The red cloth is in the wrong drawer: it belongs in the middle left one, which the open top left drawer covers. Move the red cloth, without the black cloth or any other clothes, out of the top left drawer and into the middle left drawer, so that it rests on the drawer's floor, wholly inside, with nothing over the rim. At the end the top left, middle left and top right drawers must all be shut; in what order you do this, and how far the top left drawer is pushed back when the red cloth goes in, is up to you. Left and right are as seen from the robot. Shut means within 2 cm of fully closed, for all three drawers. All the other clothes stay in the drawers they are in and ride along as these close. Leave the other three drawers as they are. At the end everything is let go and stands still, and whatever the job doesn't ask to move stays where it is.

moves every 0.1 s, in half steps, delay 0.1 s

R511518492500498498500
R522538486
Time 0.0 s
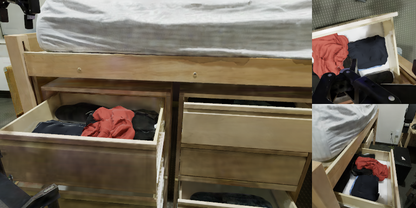C523 R401505411482598503408482534088e392399298

R537560477501494496500
R550574471503492493500
R557580468503490491500
R561582465503490491500
R561582465503490491500
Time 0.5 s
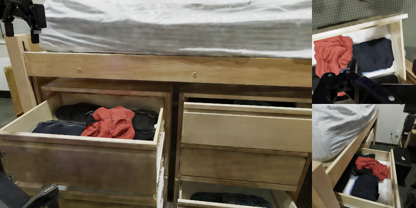C523 R406516407484599503406484531088e393399300

R561582465503490491500
R548560473501492494500
R548560473501492494500
R550562475501490492500
R556572470503490491500
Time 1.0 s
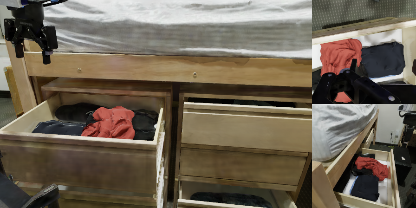C523 R413530402487599503405487528088e395399304

R547558476501492494500
R548562473501492494500
R552566473501490494500
R558574470503490491500
R548560475501492494500
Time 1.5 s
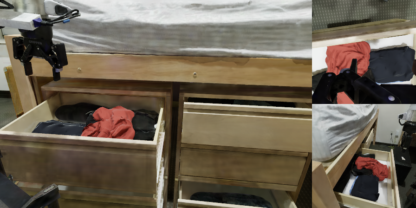C523 R420541397491599504403490524088e398399311

R548564473501492494500
R550566475501490494500
R556576470501490492500
R547562476501492494500
R548566473499492494500
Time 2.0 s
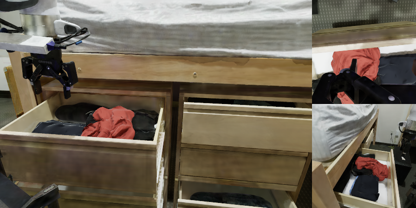C523 R428553392494600504402493520088e403400320

R550568473501490494500
R556576470501490494500
R545562476501494496500
R545568476501494496500
R543572480501494496500
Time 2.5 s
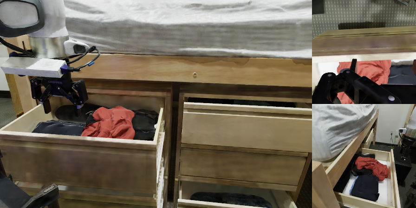C523 R435565387497600504401497516088e409404332

R546582482503492493500
R537568490501494496500
R528578497504496497500
R523584504
R522596508506496499500
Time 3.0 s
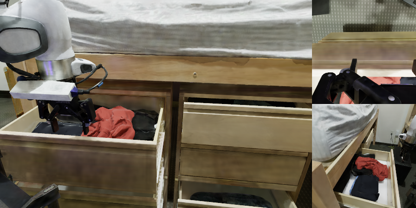C523 R441577382500600505401500513088e419412343

R517580507
R514586512
R509592519506498501500
R508580523506498501500
R507566531506498501500
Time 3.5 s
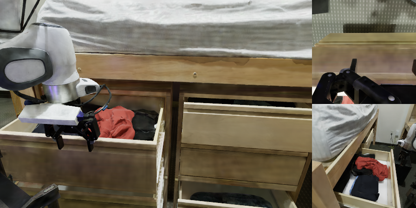C523 R442591382501600506401500512088e431424353

R511550539506498501500
R513530549506498499500
R514514554508496499500
R512506557506496499500
R510502557506496499500
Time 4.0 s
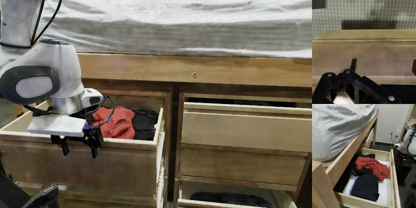C523 R443598387501600509401500513088e436432358

R509502565
R506504572
R510502590504498499500
R513502607
R514502617506500499500
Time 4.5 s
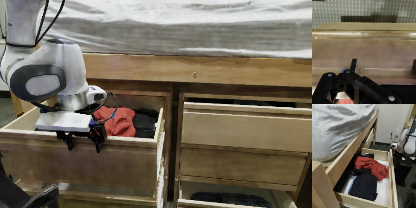C523 R444599395501600510401500511088e435433360

R515502623508500499500
R513490611508502499500
R513480597506502499500
R509436563
R508394533
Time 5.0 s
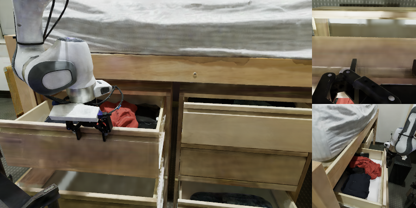C523 R445598410501599513401500510088e430434363

R508362535
R508340547498502500500
R506366572
R502398593496500501500
R500440595494502501500
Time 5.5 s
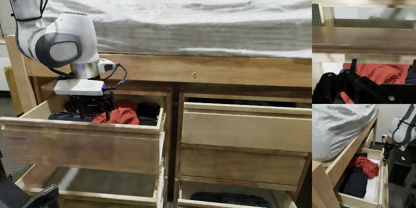C523 R448580419501599513400500510088e420423358

R506474568492502501500
R514492569492502499500
R519498574490502500500
R523500585490502500500
R519502576492502499500
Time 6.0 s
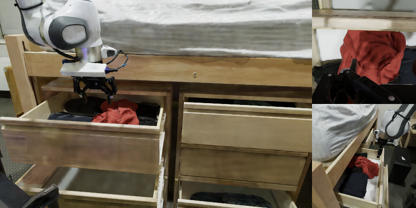C523 R447574433501599510400500509088e414422360

R519502572494502499500
R517504560494502499500
R516502554492502499500
R515500548494502499500
R513498542494502499500
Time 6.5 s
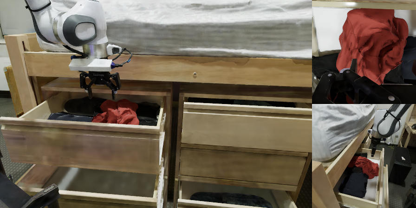C523 R449573444500600508400499509088e413427364

R512498534494502499500
R513500528494502499500
R513500526494502499500
R513500526493502497500
R511498527493502497500
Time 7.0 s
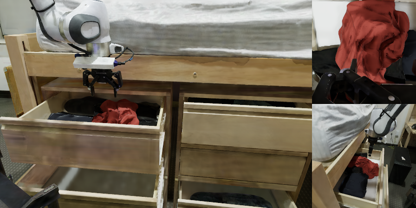C523 R449573449499600507400499509088e413429367

R510498521495502497500
R509498515
R509498507
R509498505
R509498503
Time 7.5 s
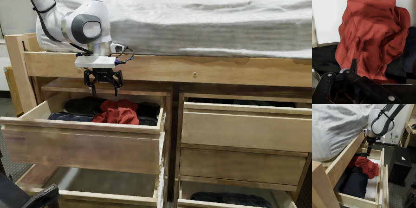C523 R450573452500600507400499509088e413431368

R507498505
R505500503
hold
hold
hold
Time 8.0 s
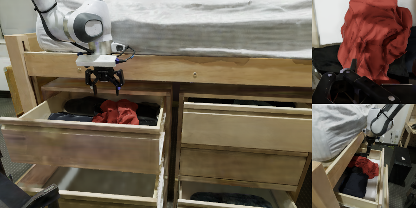C523 R451573452501600505400500510088e413432368

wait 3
R498520500498500500500
R498542500
R498570500496498501500
R496592503494498501500
R497602507494496501500
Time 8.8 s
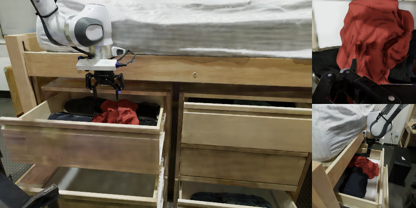C523 R451578451501600503400500510088e413435371

R496608513
R496608515498496502500
R497598519
R499588520
R501560520506500501500
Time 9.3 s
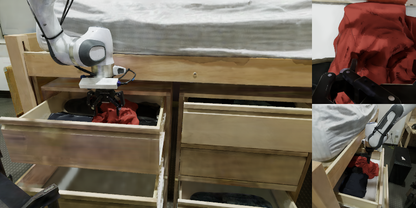C523 R450596450500600497400501508088e414447377

R501550520506500501500
R501544518509502503500
R501540518509502503500
R501532516509502503500
R500530514507502503500
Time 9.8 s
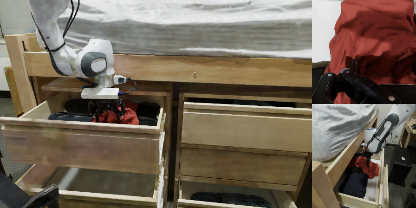C523 R450605450501600497400502507088e415455380

R498526514507502503500
R498524514507502503500
R498524514507502503500
R498524514509502503500
R498526513509502503500
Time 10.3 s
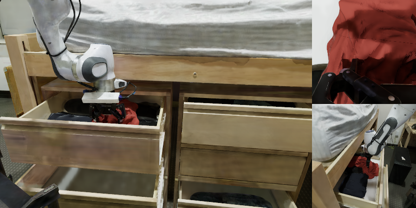C523 R450609451502600496400502506088e416458381

R498524513509502505500
R498522511507502505500
R497522509507502505500
R497520509507502503460
R497520509507502503460
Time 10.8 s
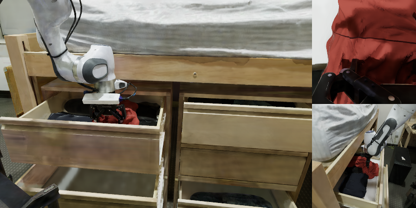C523 R450610451501600497400502507087e416459381

R497520507507502503460
R495524505505502503460
R490526502505500503460
R498526500505500503460
R506526497504502501460
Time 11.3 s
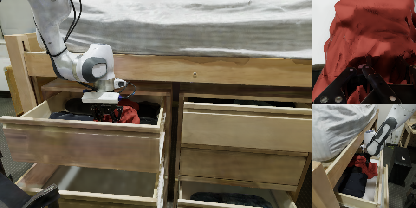C523 R449609453501600498400501507045e416459381

R506526497504502501460
R506526497504502501460
R506526497
R506526497
R506526497
R506526497
R506526497
R506526497
R506526497
R506526497
R506526497
R506526497
R506526497
R506526497
R506512497508502501490
R508498499513502502490
R508476499516502501490
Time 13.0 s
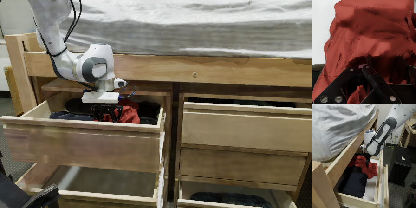C523 R449609453501600498400501507045e416458381

R508456501522502500490
R508434499522500500490
R503416495519498503490
R497394492513498504460
R494378489511496504466
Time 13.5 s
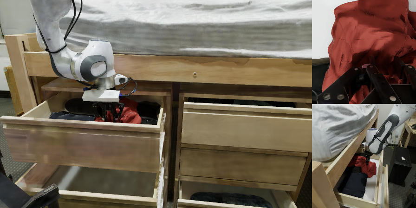C523 R452604454503600506400502509032e418454379

R491368485509496505472
R490366477505496505476
R488366468501496506487
R491364461501496504500
R491362451
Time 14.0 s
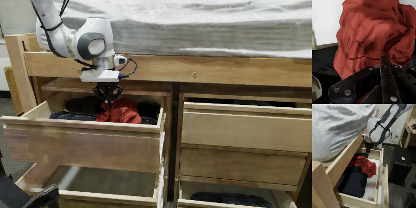C523 R453583456502599510401501510000e417439372

R492360443498498502500
R487358427
R483356416494500503500
R477354401492500503500
R473354389490502504500
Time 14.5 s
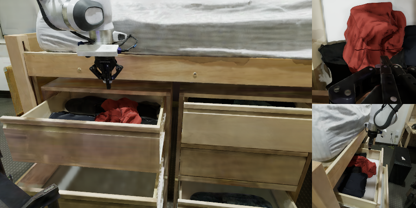C523 R454560450502600509400501510000e414423361

R474392409494500503500
R474394407494500501500
R473394403492500501500
R474382395490502502500
R471366389492502503500
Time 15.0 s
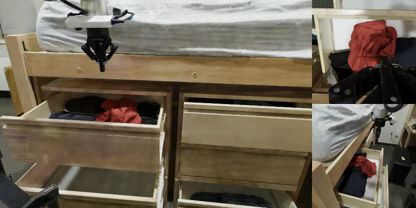C523 R452540437501600503401501510000e410410345

R475396413
R475434439
R477472461
R479496475
R483506483
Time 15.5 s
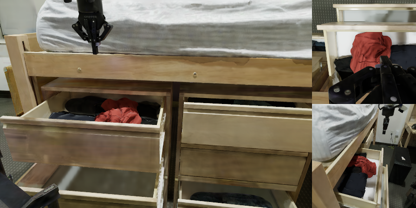C523 R451525426500600500401500512000e407403330

R485504486
R490498492
R493494495
R498492500
R500494502
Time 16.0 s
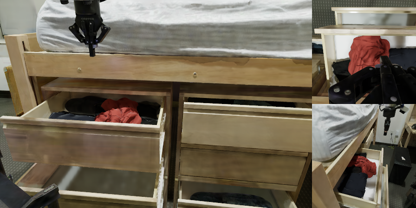C523 R449526424499600499401500511000e407403329

hold
hold
hold
hold
hold
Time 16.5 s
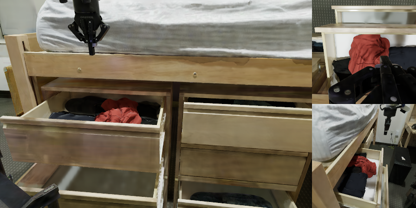C523 R449525424500600500401500511000e406402328

hold
hold
hold
hold
hold
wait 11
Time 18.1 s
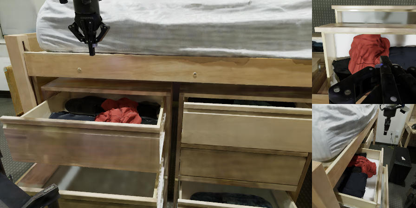C523 R449525425500600500401500511000e406403328

hold
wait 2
R499516508500500500535
R501532518500500500535
R502556534500500500540
R504576546502500500533
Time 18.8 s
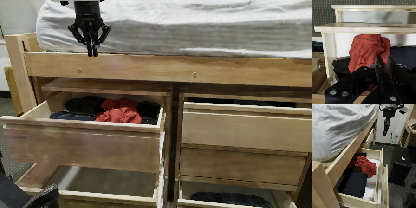C523 R449527425500600500401500511018e407403330

R505580550502502502523
R503584554502502502524
R506586556505502503514
R506580556505502503510
R506582558505502503514
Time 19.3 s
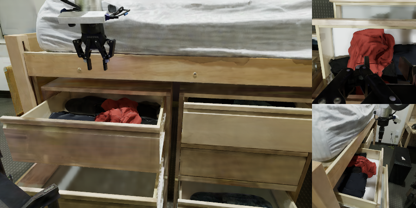C523 R450541433501600501401501511054e409409343

R506584560504502501511
R506580560504502501509
R506584560505502503511
R506582560505502503511
R508578557507502503509
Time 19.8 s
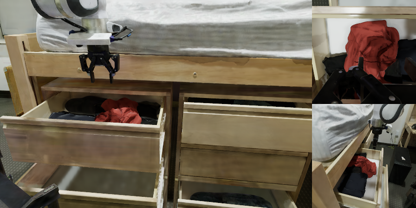C523 R451556441501600502401501512073e412418355

R508556545
R507548541504502501510
R506538535504502501510
R504532534504502501509
R501528530
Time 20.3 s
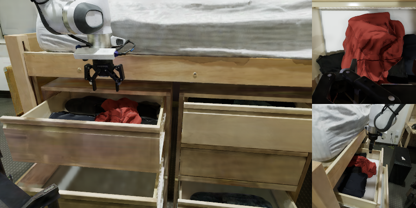C523 R452567448501600503401501512089e414427364

R503526526
R502522524
R502518522
R501516520
R501514520
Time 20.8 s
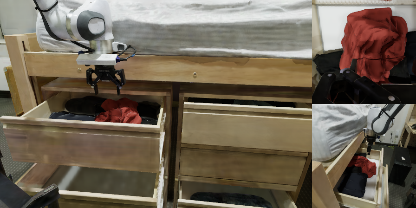C523 R452572451501600503401501512088e415431367

R501512518
R501508516
R500504512
R500500510
R499498508
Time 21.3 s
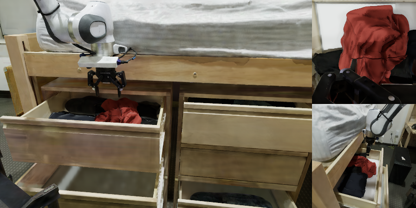C523 R453575452501600503401501512088e416433369

R497496509
R497496507
R499498504
hold
hold
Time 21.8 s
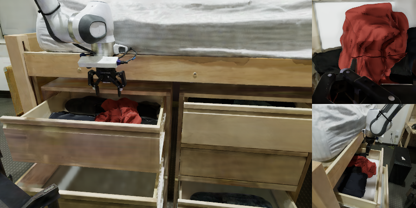C523 R452574453501600504401500513088e416433369

hold
hold
R500522500502496500500
R500544502504492499500
R501574504506488499500
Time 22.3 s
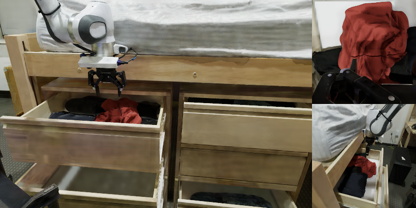C523 R452575454501600505401500512088e416434369

R501594504506486499500
R501604506506486501500
R504602510506488501500
R505598515506490501500
R505588519504492501500
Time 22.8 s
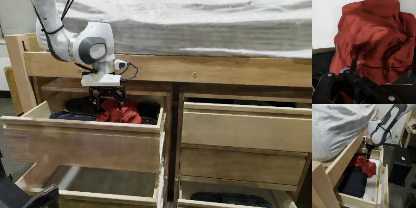C523 R452591453501600509400500504088e420443374

R503580520
R503554520
R503548518
R503542518
R503540516
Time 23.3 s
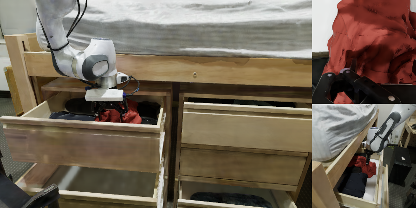C523 R452604454500600509400500502088e423454378

R502532514
R502528512
R502526512
R502524510
R502522510
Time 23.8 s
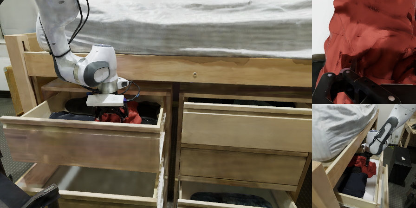C523 R452609455500600510400500502088e423459379

R502522510
R501526508
R501528508
R501526506
R501526504
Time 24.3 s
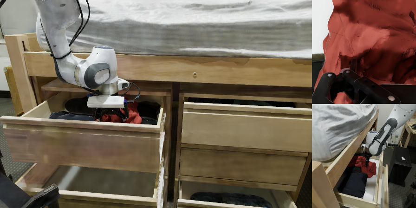C523 R453610456500600510400500502088e423460380

R501524504500500500460
R501524504500500500460
R500524502500500500460
R493530497500500500460
R488534492498498500460
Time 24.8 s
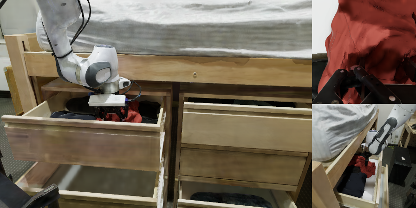C523 R454609458501599511400500502060e424460379

R486536490496498501460
R496536487496498499460
R499538484496498499460
R499538484496498499460
R499538484496498499460
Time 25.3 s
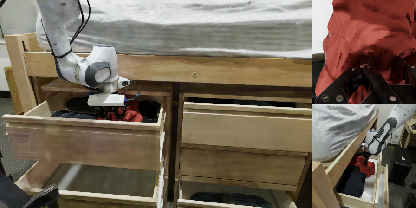C523 R453609459500599512400500502041e424460379

R499538484
R499538484
R499538484
R499538484
R499538484
R499538484
R499538484
R499538484
R499538484
R499538484
R499538484
R499538484
R499528484
R500518486
R500506486498498498490
R500496486
R500486486
R500476486500498500490
R499464484
R499452484
R497442482
R497434482502498500490
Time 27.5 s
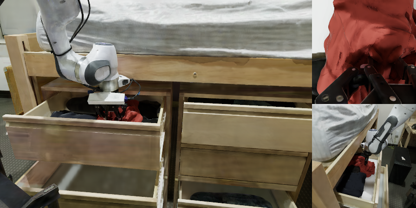C523 R453606459500599512400500502039e424458379

R495430481500498500463
R492428479500498500463
R492428479500500500463
R492428477
R492442477
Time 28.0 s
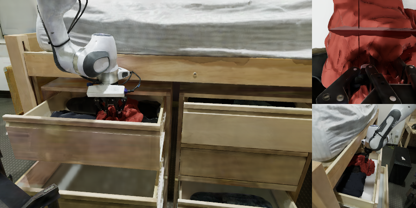C523 R454598459501599514400500502037e423451377

R492456477
R492470477
R492478477
R492480479
R493480481
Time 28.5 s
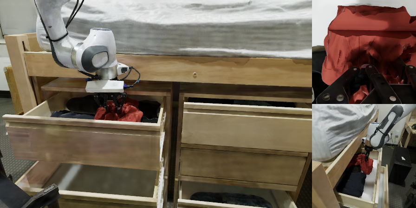C523 R454594458501599514400501502037e423447375

R495480485
R496484489
R497490492
R499496494
hold
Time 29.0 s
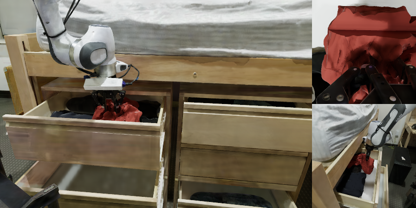C523 R453591456500599514400500502037e422444374

R502504500
R502506502
R503504504
R503504504
R503504504
R503504504
R503504504
R503504504
R503504504
R503504504
R503504504
R503504504
R503504504
R501504506
R501502506
R500488502
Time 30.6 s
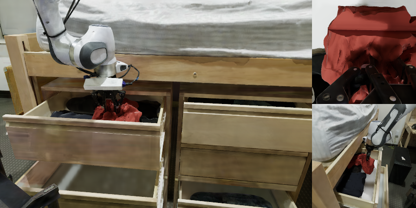C523 R453592455500599513400500502037e422444374

R500476498502500500490
R501452492
R500432486504502501490
R499408480
R494394468
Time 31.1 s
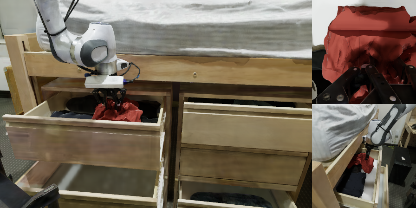C523 R454588457501599515400501502037e422442373

R488382457496504503490
R485376450492506503490
R484372442490506502490
R485370438490508500490
R483368426490508500490
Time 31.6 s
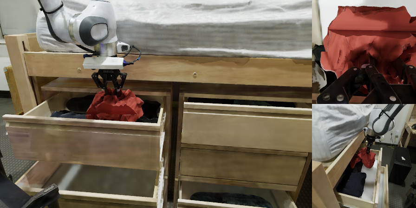C523 R455571455500599513400500504037e420430365

R477368417488506500490
R475366405488506500490
R472364399488506500490
R472364395490506502490
R470362396490506502490
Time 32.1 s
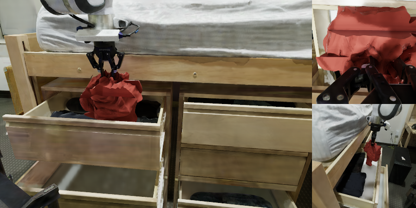C523 R455549444501600506400500508037e415416352

R468364398492504501490
R468364400492504501490
R468402422494504501490
R472440444
R473474464
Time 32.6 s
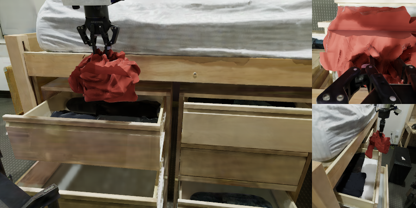C523 R454527431501600500401501511037e410406336

R475496476
R479502483
R481498487
R484494491
R489490494
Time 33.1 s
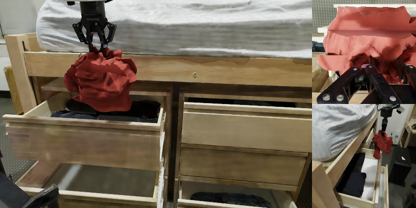C523 R452526428500600498401500512037e408404333

R495490497
R500494498
hold
hold
R501504504
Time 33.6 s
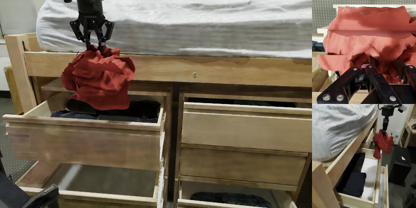C523 R451525427500600499401500512037e407403330

R501504506
R501504506
R501504506
R501504506
R501504504
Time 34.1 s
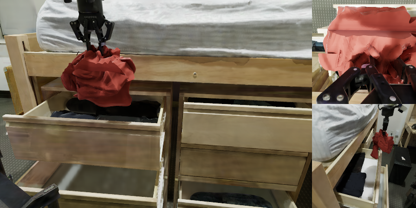C523 R451525427500600500401500512037e407403330

R501504504
R501504504
R501504504
R499502504
R499502504
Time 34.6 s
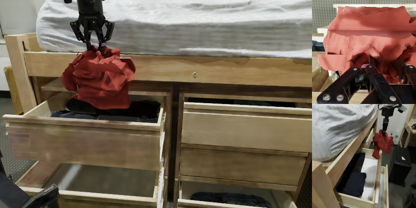C523 R451525427500600500401501512037e407404331

R499500504
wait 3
R497496480
R495496458
R492494428
R489492400
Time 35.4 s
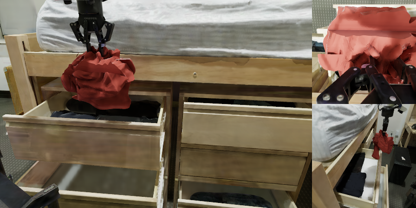C523 R451526426500600499401500512037e407403330

R489486380
R495484399
R495500401
R495520403
R495538399500494498490
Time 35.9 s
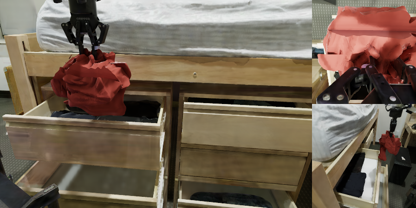C523 R449526413499600499401499513037e405401321

R496560418498494498490
R499576437496494499490
R501586459495496497490
R505570473495496497490
R509578482493496497490
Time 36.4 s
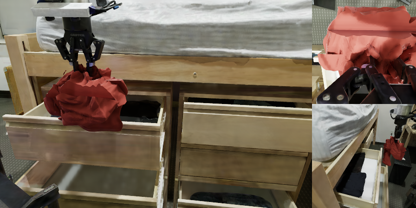C523 R447538403499600498401499513037e406401320

R510584486494496499490
R508594488494496499490
R507578491494496499490
R505582493494496501490
R504584497494496501490
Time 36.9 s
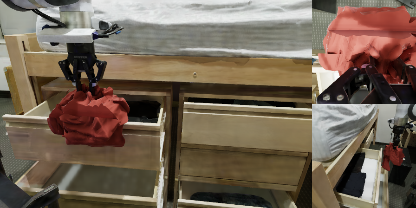C523 R448552401500600494401500512037e409404332

R502592500
R502574502
R502580500494498503490
R504584501494498503490
R504594501494498503490
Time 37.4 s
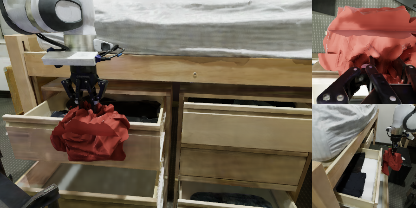C523 R447566401500600491401501512037e413410344

R506576501
R506582499496498503490
R506586499494498503490
R506594499494498503490
R504576499
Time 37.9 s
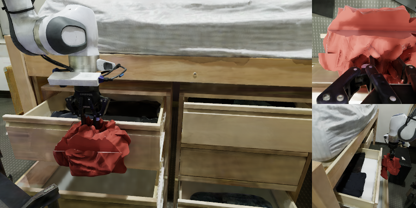C523 R448581401499599488401501512037e417419355

R504582497490498504490
R503586493486498502490
R503572493486500502490
R502580487478500504490
R499586482472500505490
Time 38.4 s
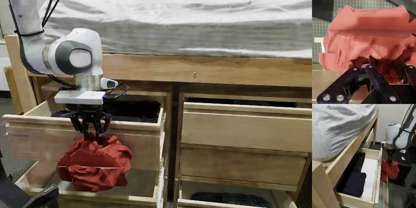C523 R448595401499598483401500511037e420430365

R499566484474502504490
R501572484472502503490
R504578479468502502490
R506560479471502499490
R510552490475500498490
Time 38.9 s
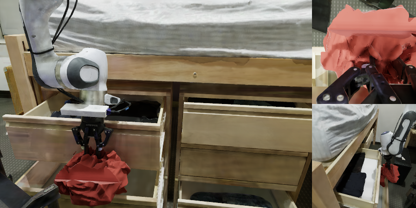C523 R446608399495595469401498511037e421442373

R514540500479500498490
R514522512483500497490
R518508521487500496490
R519500537491500495490
R519500553493500495490
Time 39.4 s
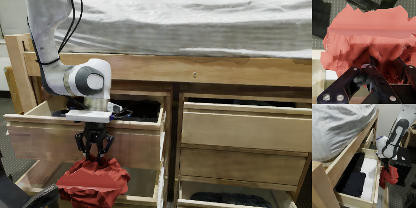C523 R446615401494592462401497511037e420451377

R522502569495500495490
R525502583497500494490
R524502591497502494490
R525504597497502494490
R523506597499502496490
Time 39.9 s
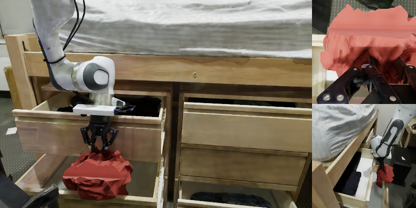C523 R448615413494592462401498510037e420456379

R521508600501502496490
R520512594505502495490
R519514586509502494490
R517514572510502496490
R515514560508504497490
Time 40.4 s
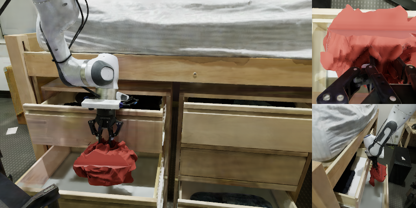C523 R450616429496594467400499510037e420463381

R513514553510504496490
R511514551510504498490
R510514537508504499490
R508512525506504499490
R504510501518506499490
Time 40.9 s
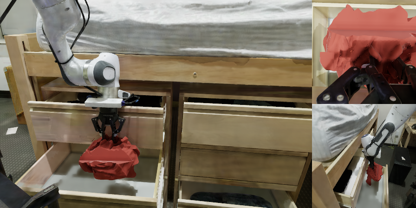C523 R452617438498596471400500509037e420466382

R501510482532506496490
R498518464542504497490
R494518440544502498490
R490532441537500502490
R491544449527500501490
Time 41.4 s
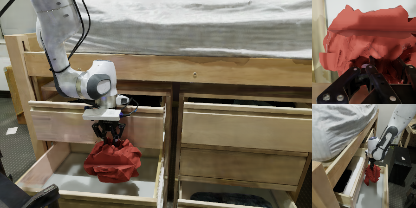C523 R453624438501600494401502511037e423466381

R492538465517500503490
R494554479514498502490
R494570487514498502490
R496562490512498500490
R500570488506498501490
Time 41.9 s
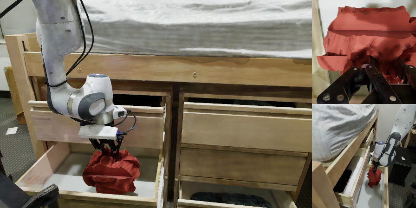C523 R451633433501600505401501512037e428471380

R502576489
R503580491500498502490
R502588489498498502490
R503592493
R504594499
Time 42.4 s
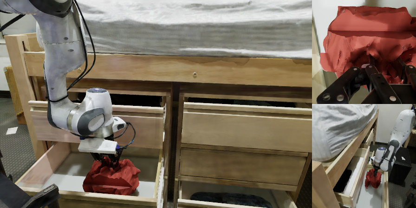C523 R451646431502600506401501513037e429483380

R506588509
R506578513500496502490
R506562513
R504552511502496502490
R504546510
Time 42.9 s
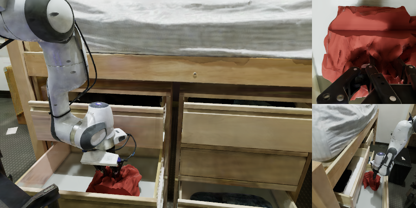C523 R451659432502600507401501513037e429497378

R501542506
R500536498
R499536492
R498538486496496503490
R498538488
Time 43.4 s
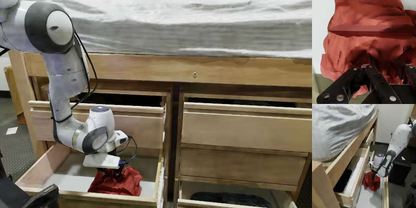C523 R452663435502600509401501513037e428503377

R499534494
R501528496
R501522496
R499516496
R499512494
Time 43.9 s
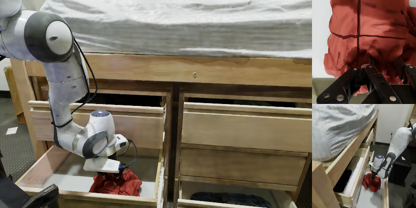C523 R452667435502600509401501513037e427507376

R499510492
R499508492
R499508492
R499506492
R501506494
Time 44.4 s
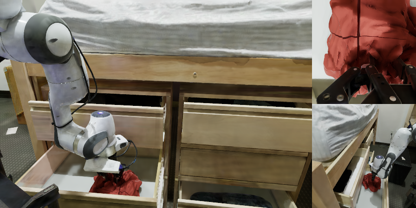C523 R452667435502600509401501512037e427508376

R501504494
R501504494
R499502496
hold
hold
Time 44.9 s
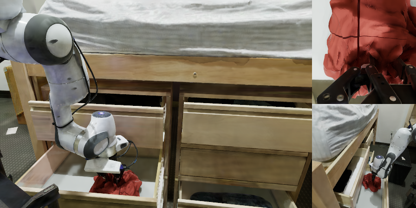C523 R452668434501600508401500511037e428508375

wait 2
R500500498500500502540
R500500498500500502540
R500500498500500500540
R500498502502500500531
R499496504502500500521
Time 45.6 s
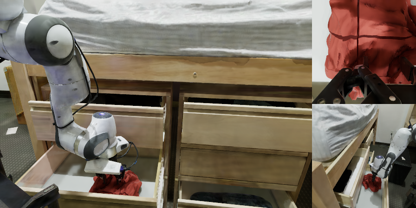C523 R452668433500600508401500511060e428508375

R501496506502500500511
R501496506
R503496504
R503496504
R502496502
R502496502
hold
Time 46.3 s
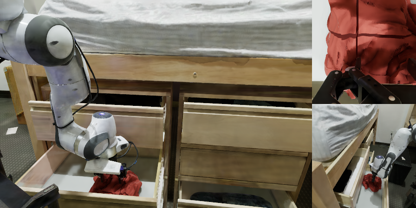C523 R452668434500600508401500511076e428508375

hold
hold
R497476496504500499500
R497452494506500499500
R496408487512500498500
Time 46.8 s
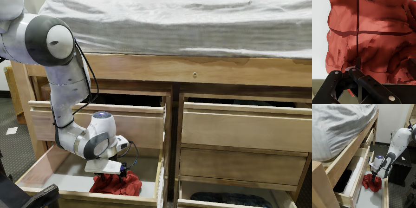C523 R452667435501599510401500511076e429507375

R495368481514500500500
R495338483518498499500
R493320485518498501500
R490360479511498502494
R490362488511498502494
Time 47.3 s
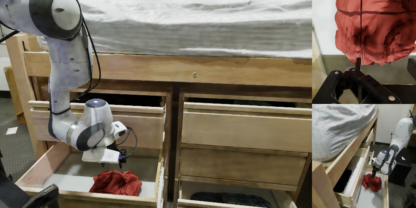C523 R453647438504597525401501512076e435490376

R490360500514498500495
R493350516520498499500
R494340523520498499500
R498354525518498499493
R500370522516498499493
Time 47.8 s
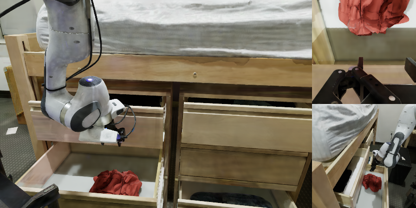C523 R453622445505592538401500512069e441472373

R499408518512498498494
R498442514508498499500
R498468514506498499500
R499484520
R503490526504500499500
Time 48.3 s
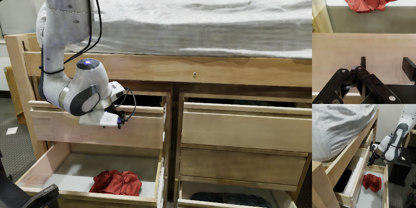C523 R454607452505588547401499511062e443462370

R506492533506500499500
R509494541506500499500
R510500545508500499500
R510506555510500498500
R512510569514500498500
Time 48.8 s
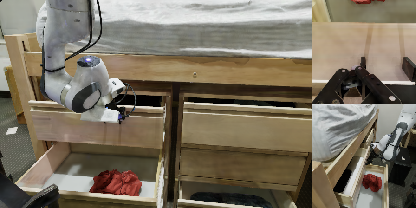C523 R454604457505587550401500511062e443462370

R515510595520500497500
R516510613524502496500
R517510623526502496500
R517512623526502496500
R516512601522502496500
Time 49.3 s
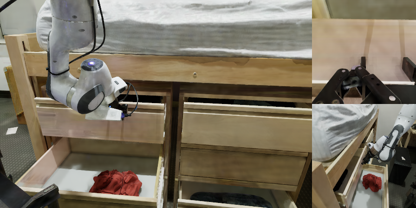C523 R455604469505582557401499511062e443469371

R514512589520502497500
R513512575516502497500
R511512563514500498500
R510512557511500496500
R511512549511500496500
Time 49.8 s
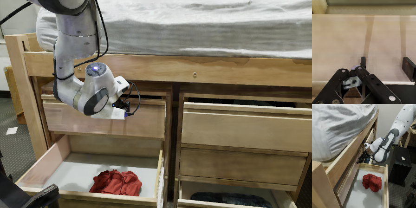C523 R456604481506577564401499511062e443478373

R510512545510502496500
R508512535508502497500
R506512533508500497500
R504510534508500497500
R504510536508500497500
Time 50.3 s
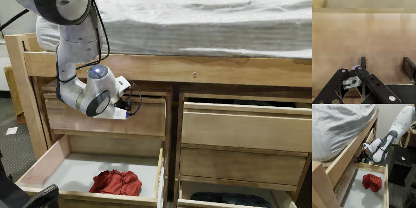C523 R457605485507574566401499511062e443482373

R504510536508500497500
R503510530506500497500
R502510524
R503510520
R503510516
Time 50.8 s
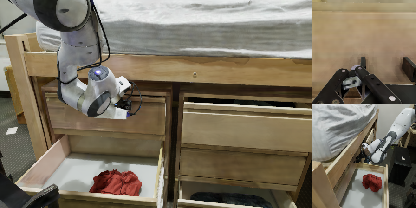C523 R458605488507573568401499511062e442485373

R502510514
R500510514
R498508511
R497506509
R495504505
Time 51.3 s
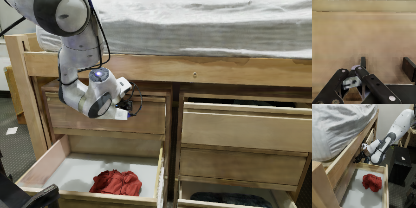C523 R459605489508572569401500511063e442487373

R494502503
R494502501
R494502501
R494502501
R488508478494496499500
R482512454487494498500
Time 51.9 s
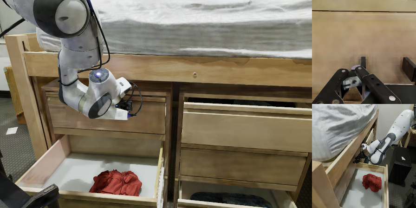C523 R458606490508572569401500511063e441488373

R477516425481490497500
R474520397473488495500
R475516379468488493500
R484504395475490494500
R485498389473492495500
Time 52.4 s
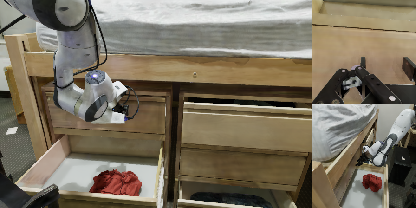C523 R453611482505577564400503505063e441484374

R486498383471492495500
R483502369469490495500
R486498383471492497500
R487500378471492497500
R486500373469490495500
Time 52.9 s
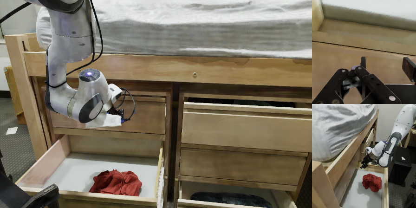C523 R449613469504583555400506498063e439476375

R484504363466488494500
R487498380471492495500
R489498378469492495500
R490498374469490495500
R492500361467486496500
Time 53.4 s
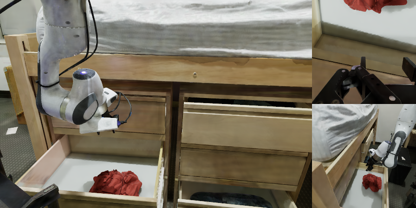C523 R445617454502589545401508489063e437470375

R497496379471490497500
R498496374471488497500
R498496370469486497500
R494498363467482498500
R495492381473486499500
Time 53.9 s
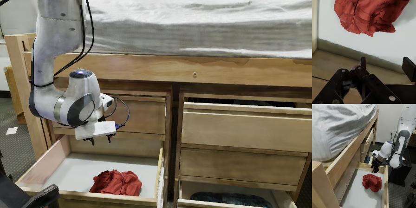C523 R443621439501595532403508479063e436465375

R497492379473484499500
R498494372471482499500
R500496362469478499500
R502492382474484501500
R501490380474484501500
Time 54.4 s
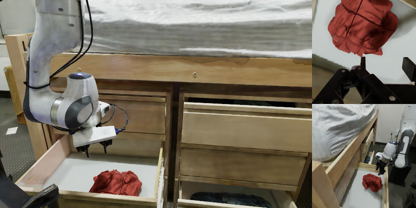C523 R442624424499598520406506466063e436463375

R499492376472482501500
R497494365470480501500
R500488384476484500500
R500488382476484500500
R497490379474482501500
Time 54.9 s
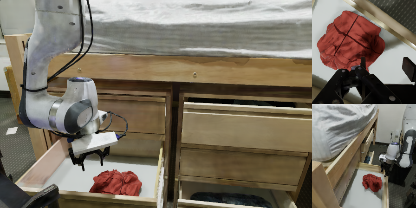C523 R441628409497600508411501455063e436462374

R497492367469480499500
R497486387474484501500
R497496389474484501500
R495506387474482501500
R495518379472480501500
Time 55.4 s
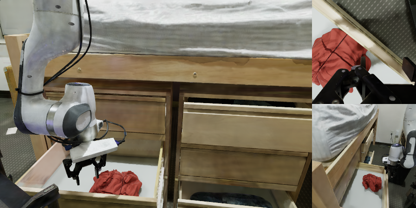C523 R440631395497600495417494444063e435462375

R496514397478486500500
R494536418480488501500
R495554434482488501500
R496574444482488501500
R500564453484490501500
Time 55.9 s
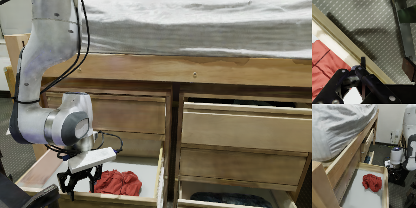C523 R439638384497599484424488437063e433467377

R502572465486490500500
R504576475488490502500
R504560489490492502500
R504542501494494501500
R500522510496494503500
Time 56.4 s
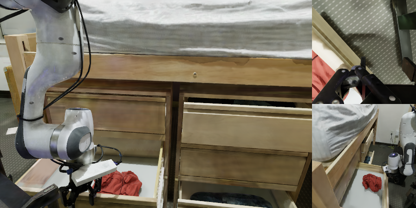C523 R438651383498598479429484432063e432479379

R498506521498494502500
R494500536502494502500
R492496546504494501500
R485498555508494501500
R478498561509492503500
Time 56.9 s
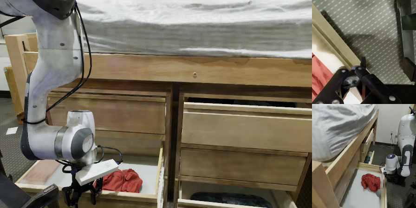C523 R438654388499598479432484429062e431482379

R474500572511490502500
R472500582514488502500
R471502590516486501500
R469502599516486499500
R475502579514490500500
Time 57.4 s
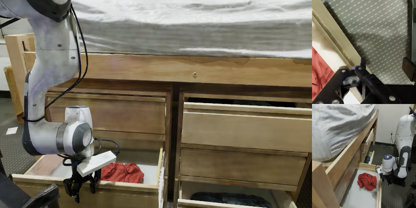C523 R434654401500599486437489423062e427484381

R476502581514490500500
R478502581516490501500
R485502564513492502500
R482504570514490502500
R481504578514490502500
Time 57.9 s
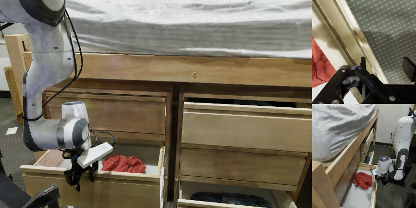C523 R429655415502600493443496418062e423486382

R485502566512492500500
R481502576514490500500
R478502585516488499500
R482502570514490500500
R482504580514490502500
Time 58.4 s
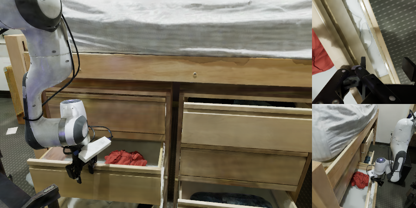C523 R426655428503600500449502414062e420490383

R481504587516488501500
R488502571514490502500
R485502580514490502500
R483504588516490499500
R486504573514492500500
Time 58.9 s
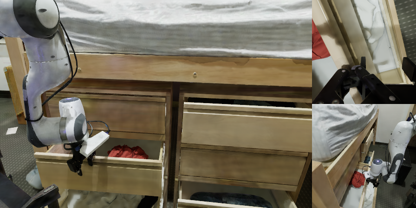C523 R422656441503600508456509411062e417495383

R484504582514490500500
R483504588514488500500
R488504573512492500500
R492502583512494500500
R493502590510494500500
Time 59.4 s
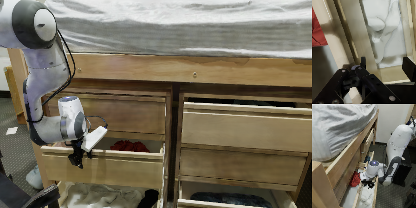C523 R418657454503599516462516409062e415501382

R496502572508496501500
R499500573508498501500
R501498575508498501500
R504500570
R504498568
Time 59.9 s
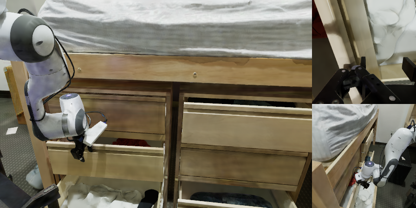C523 R415657466503598520466519408062e413508380

R504498558
R507496550506502501500
R507496537506502501500
R508496525
R509498517504502499500
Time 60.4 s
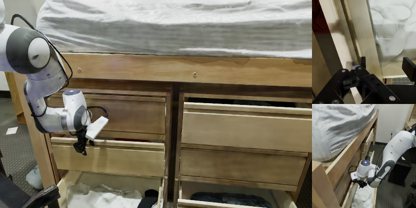C523 R415654476502597523466522409062e410513378

R514500512
R518500509502502500500
R520498509504502497500
R518496511
R519494513
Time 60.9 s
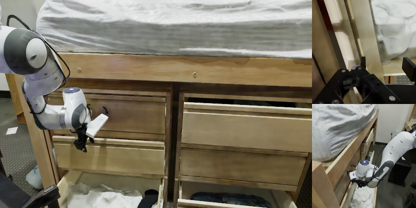C523 R414652480502597525467524409062e408514378

R519494515504504499500
R521492515506504499500
R520496513510504498500
R520500511514502498500
R521504502512502498500
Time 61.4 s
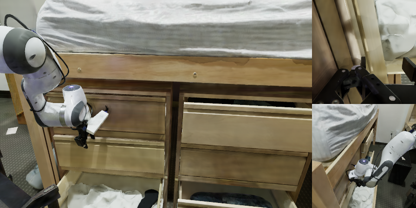C523 R414649484502596529467528410062e407514378

R520508499508502499500
R520506497506504499500
R519504495
R519504495
R519504495
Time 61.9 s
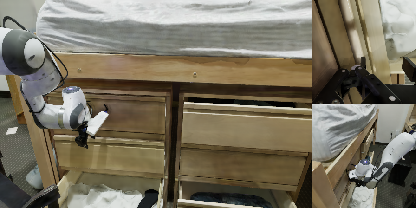C523 R414650485502595532467531411062e406515378

R519504495
R519504495
R519504495
R519504495
R517502483
R517502471498504498500
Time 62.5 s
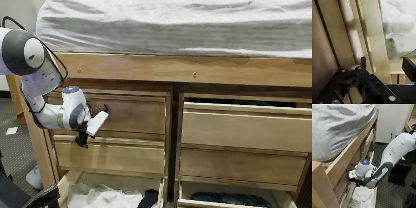C523 R414650485502595532467531411062e406515378

R516512465494504499500
R517518460490504500500
R518516464488504500500
R519518468488504500500
R520520472486504500500
R520518474488504500500
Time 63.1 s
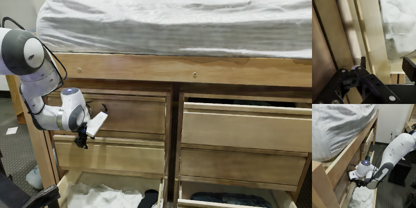C523 R414650484502594533467532411063e406515378

R520514476490504500500
R520516474490504500500
R520518472490504500500
R520518472492504499500
R520518472492504499500
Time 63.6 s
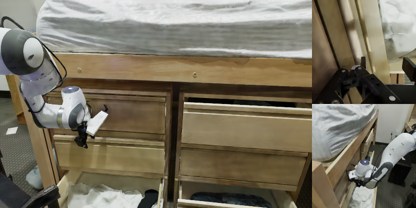C523 R414650485502595531467530411063e405515378

R520518472492504499500
R518516475494504499500
R516516475494502499500
R516516475494502499500
R516516475494502501500
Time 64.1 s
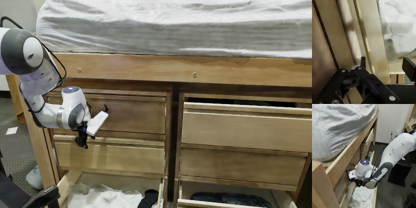C523 R414650484502595531466530411063e405515378

R516516475494502501500
R522500466494506501500
R529484454496508501500
R552464440496516501495
R572442435498522502495
R600416432499530504489
R617396429499536506493
R589410440499530506488
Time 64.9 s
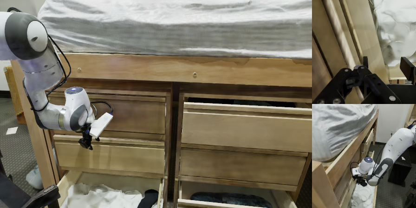C523 R425647478505595531459531414053e409506381

R575416440499528508493
R559424443501528508495
R557428445502528510500
R543438454501524508500
R549436457504524510494
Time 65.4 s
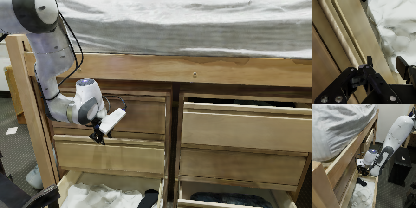C523 R442637470509595531447530421044e418491383

R554434460508526509494
R562430461510528508495
R549438465508524509500
R551438467508524509494
R554438470510526510494
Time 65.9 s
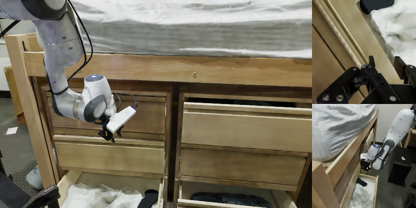C523 R455630465511594532437532429037e425484381

R564434471514528510495
R550442473512524508500
R554442472512526508495
R556440474514526508495
R563436475516528509500
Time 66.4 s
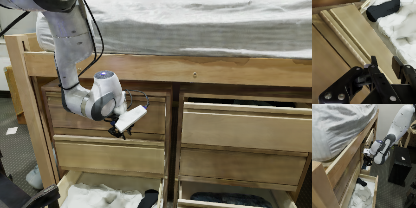C523 R468624462514592535428534439029e433480378

R549444479514524508500
R555442476514524508495
R557440478514526508495
R565436478516528507500
R551442481514522508500
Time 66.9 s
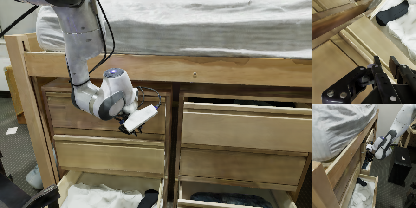C523 R482619458518590539420537452021e441477374

R555442478514524508495
R557440480514524508495
R565436478516526507500
R550442483514522508500
R554442482514524508495
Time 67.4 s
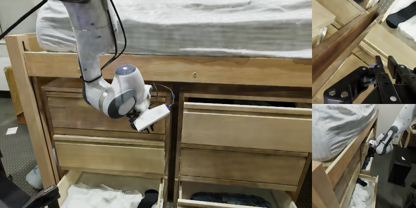C523 R496613455521588542414538465016e448475369

R558440482516524507495
R568438482517526507500
R554444484515522505500
R560442485515524505495
R565442487515524505495
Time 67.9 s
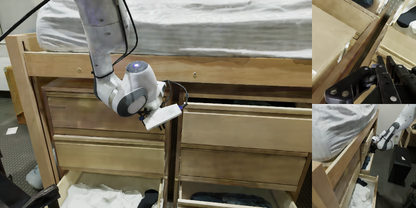C523 R509607451525586544410538478011e454473363

R573438489517526505500
R559444492515522504500
R565444491515524505495
R568442492517526505495
R576440493517528505500
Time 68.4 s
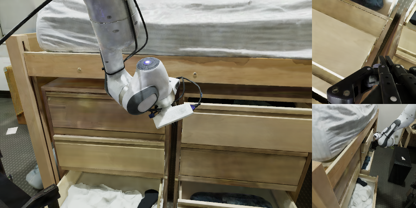C523 R522602448530584546408538492003e458472359

R562446495515522505500
R566450507517524505500
R571454520519528507500
R572458528521530506499
R562470540519526507499
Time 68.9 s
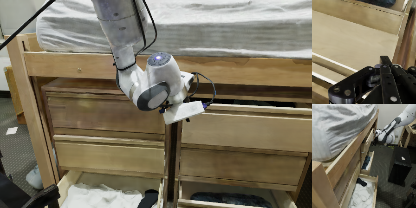C523 R535595447536580548407537508001e460472356

R550480544517520505499
R535490551513514504499
R523494553511510502499
R518494554510506500499
R515494552508506499499
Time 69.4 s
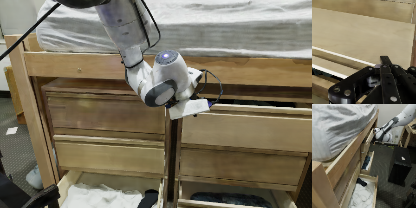C523 R543592453539578550408534519001e459478357

R518496556508506497499
R519496560508506497499
R518494568508504497499
R519494572510504496499
R520490570509504494499
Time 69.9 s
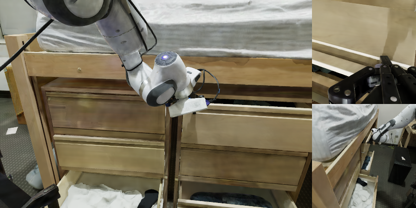C523 R543593461540576551408535520001e456486361

R520488570511504494499
R519490562509504494499
R519490551510504496499
R518490544510506496499
R519490537510506496499
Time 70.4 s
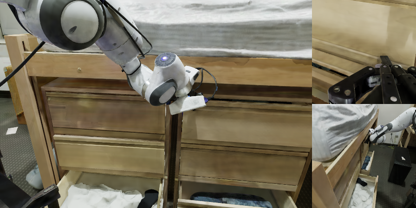C523 R544593471541574554409536520001e451497364

R517490526508506497499
R515490516508506499499
R514490508506506499499
R515490504504504501499
R505488483
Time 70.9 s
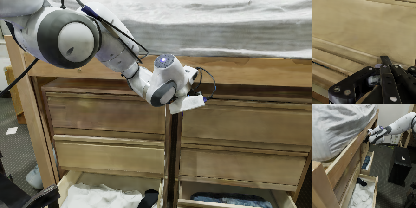C523 R545593475542572555410537521001e448505364

R496484464501504504499
R477478439497504505529e545356500
R460472422493500507529
R447466416490496510526
R446464432490494510517
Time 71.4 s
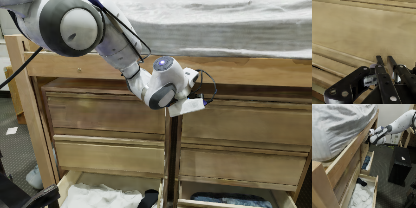C523 R545594469544572554410537525018e451498364

R439462440489492508540
R436462446491492506540
R436466450493492505540
R441470453495492505540
R450470458495492505536
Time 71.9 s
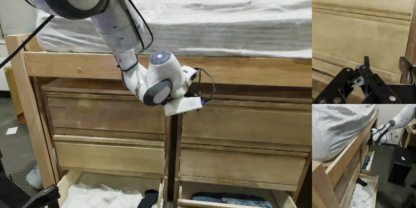C523 R540592461541576551409534523057e455482362

R457470463496492503526
R460468468496492503516
R461468472496492501507
R461468474498492500500
R463468476498492500500
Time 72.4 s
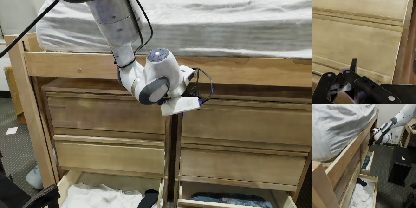C523 R536591456539578549408532521088e456475361

R468470479498492500500
R475472482500492500500
R478472488500494500500
R478472490500494500500
R478472492500494498500
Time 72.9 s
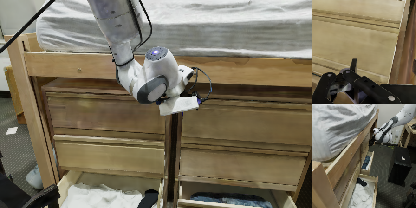C523 R534591455538579549407532520088e457472360

R478474492500494498500
R478480490
R477496486
R477510484
R481520485
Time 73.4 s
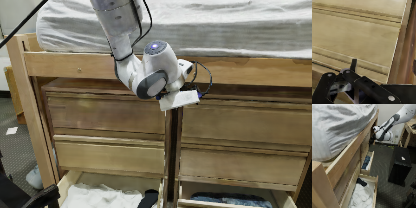C523 R534585455538577551408533518088e457468359

R486520490
R495514497
R502506502
R507500505
R507500507
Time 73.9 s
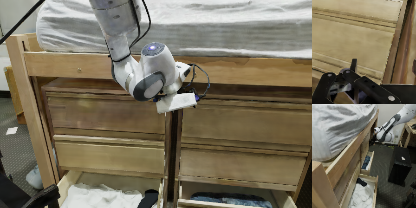C523 R531587453537579550407532517088e457467359

R507500507
R507500507
R507500505
R505502505
R503504504
R502506502
R500508502
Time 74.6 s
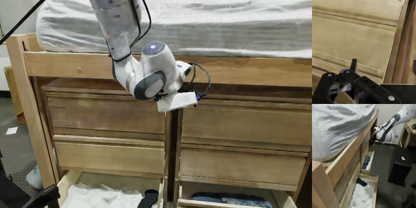C523 R532586453537578550407533517088e457467359

R500508502
R500506502
hold
hold
hold
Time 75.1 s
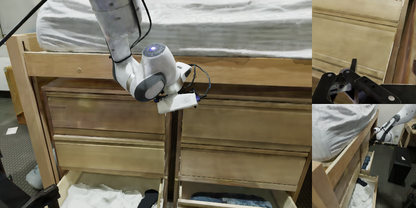C523 R532588453537578550407533518088e457468359

hold
hold
hold
hold
hold
hold
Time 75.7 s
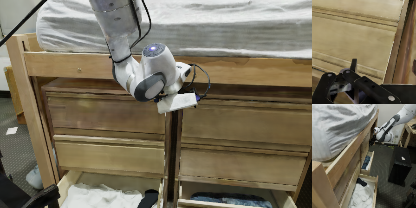C523 R532587454537578550407533518088e457468359

hold
hold
hold
hold
hold
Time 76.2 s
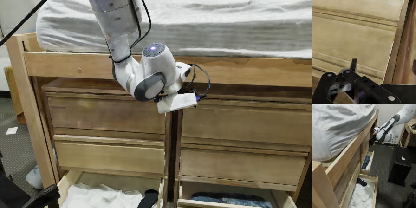C523 R532587454537578550407533518088e457468359

hold
hold
hold
hold
hold
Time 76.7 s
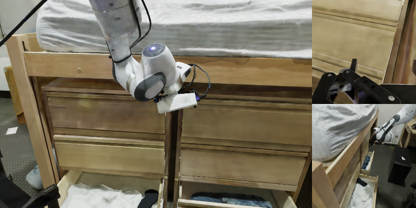C523 R532588454537578550407533517088e457468359

done
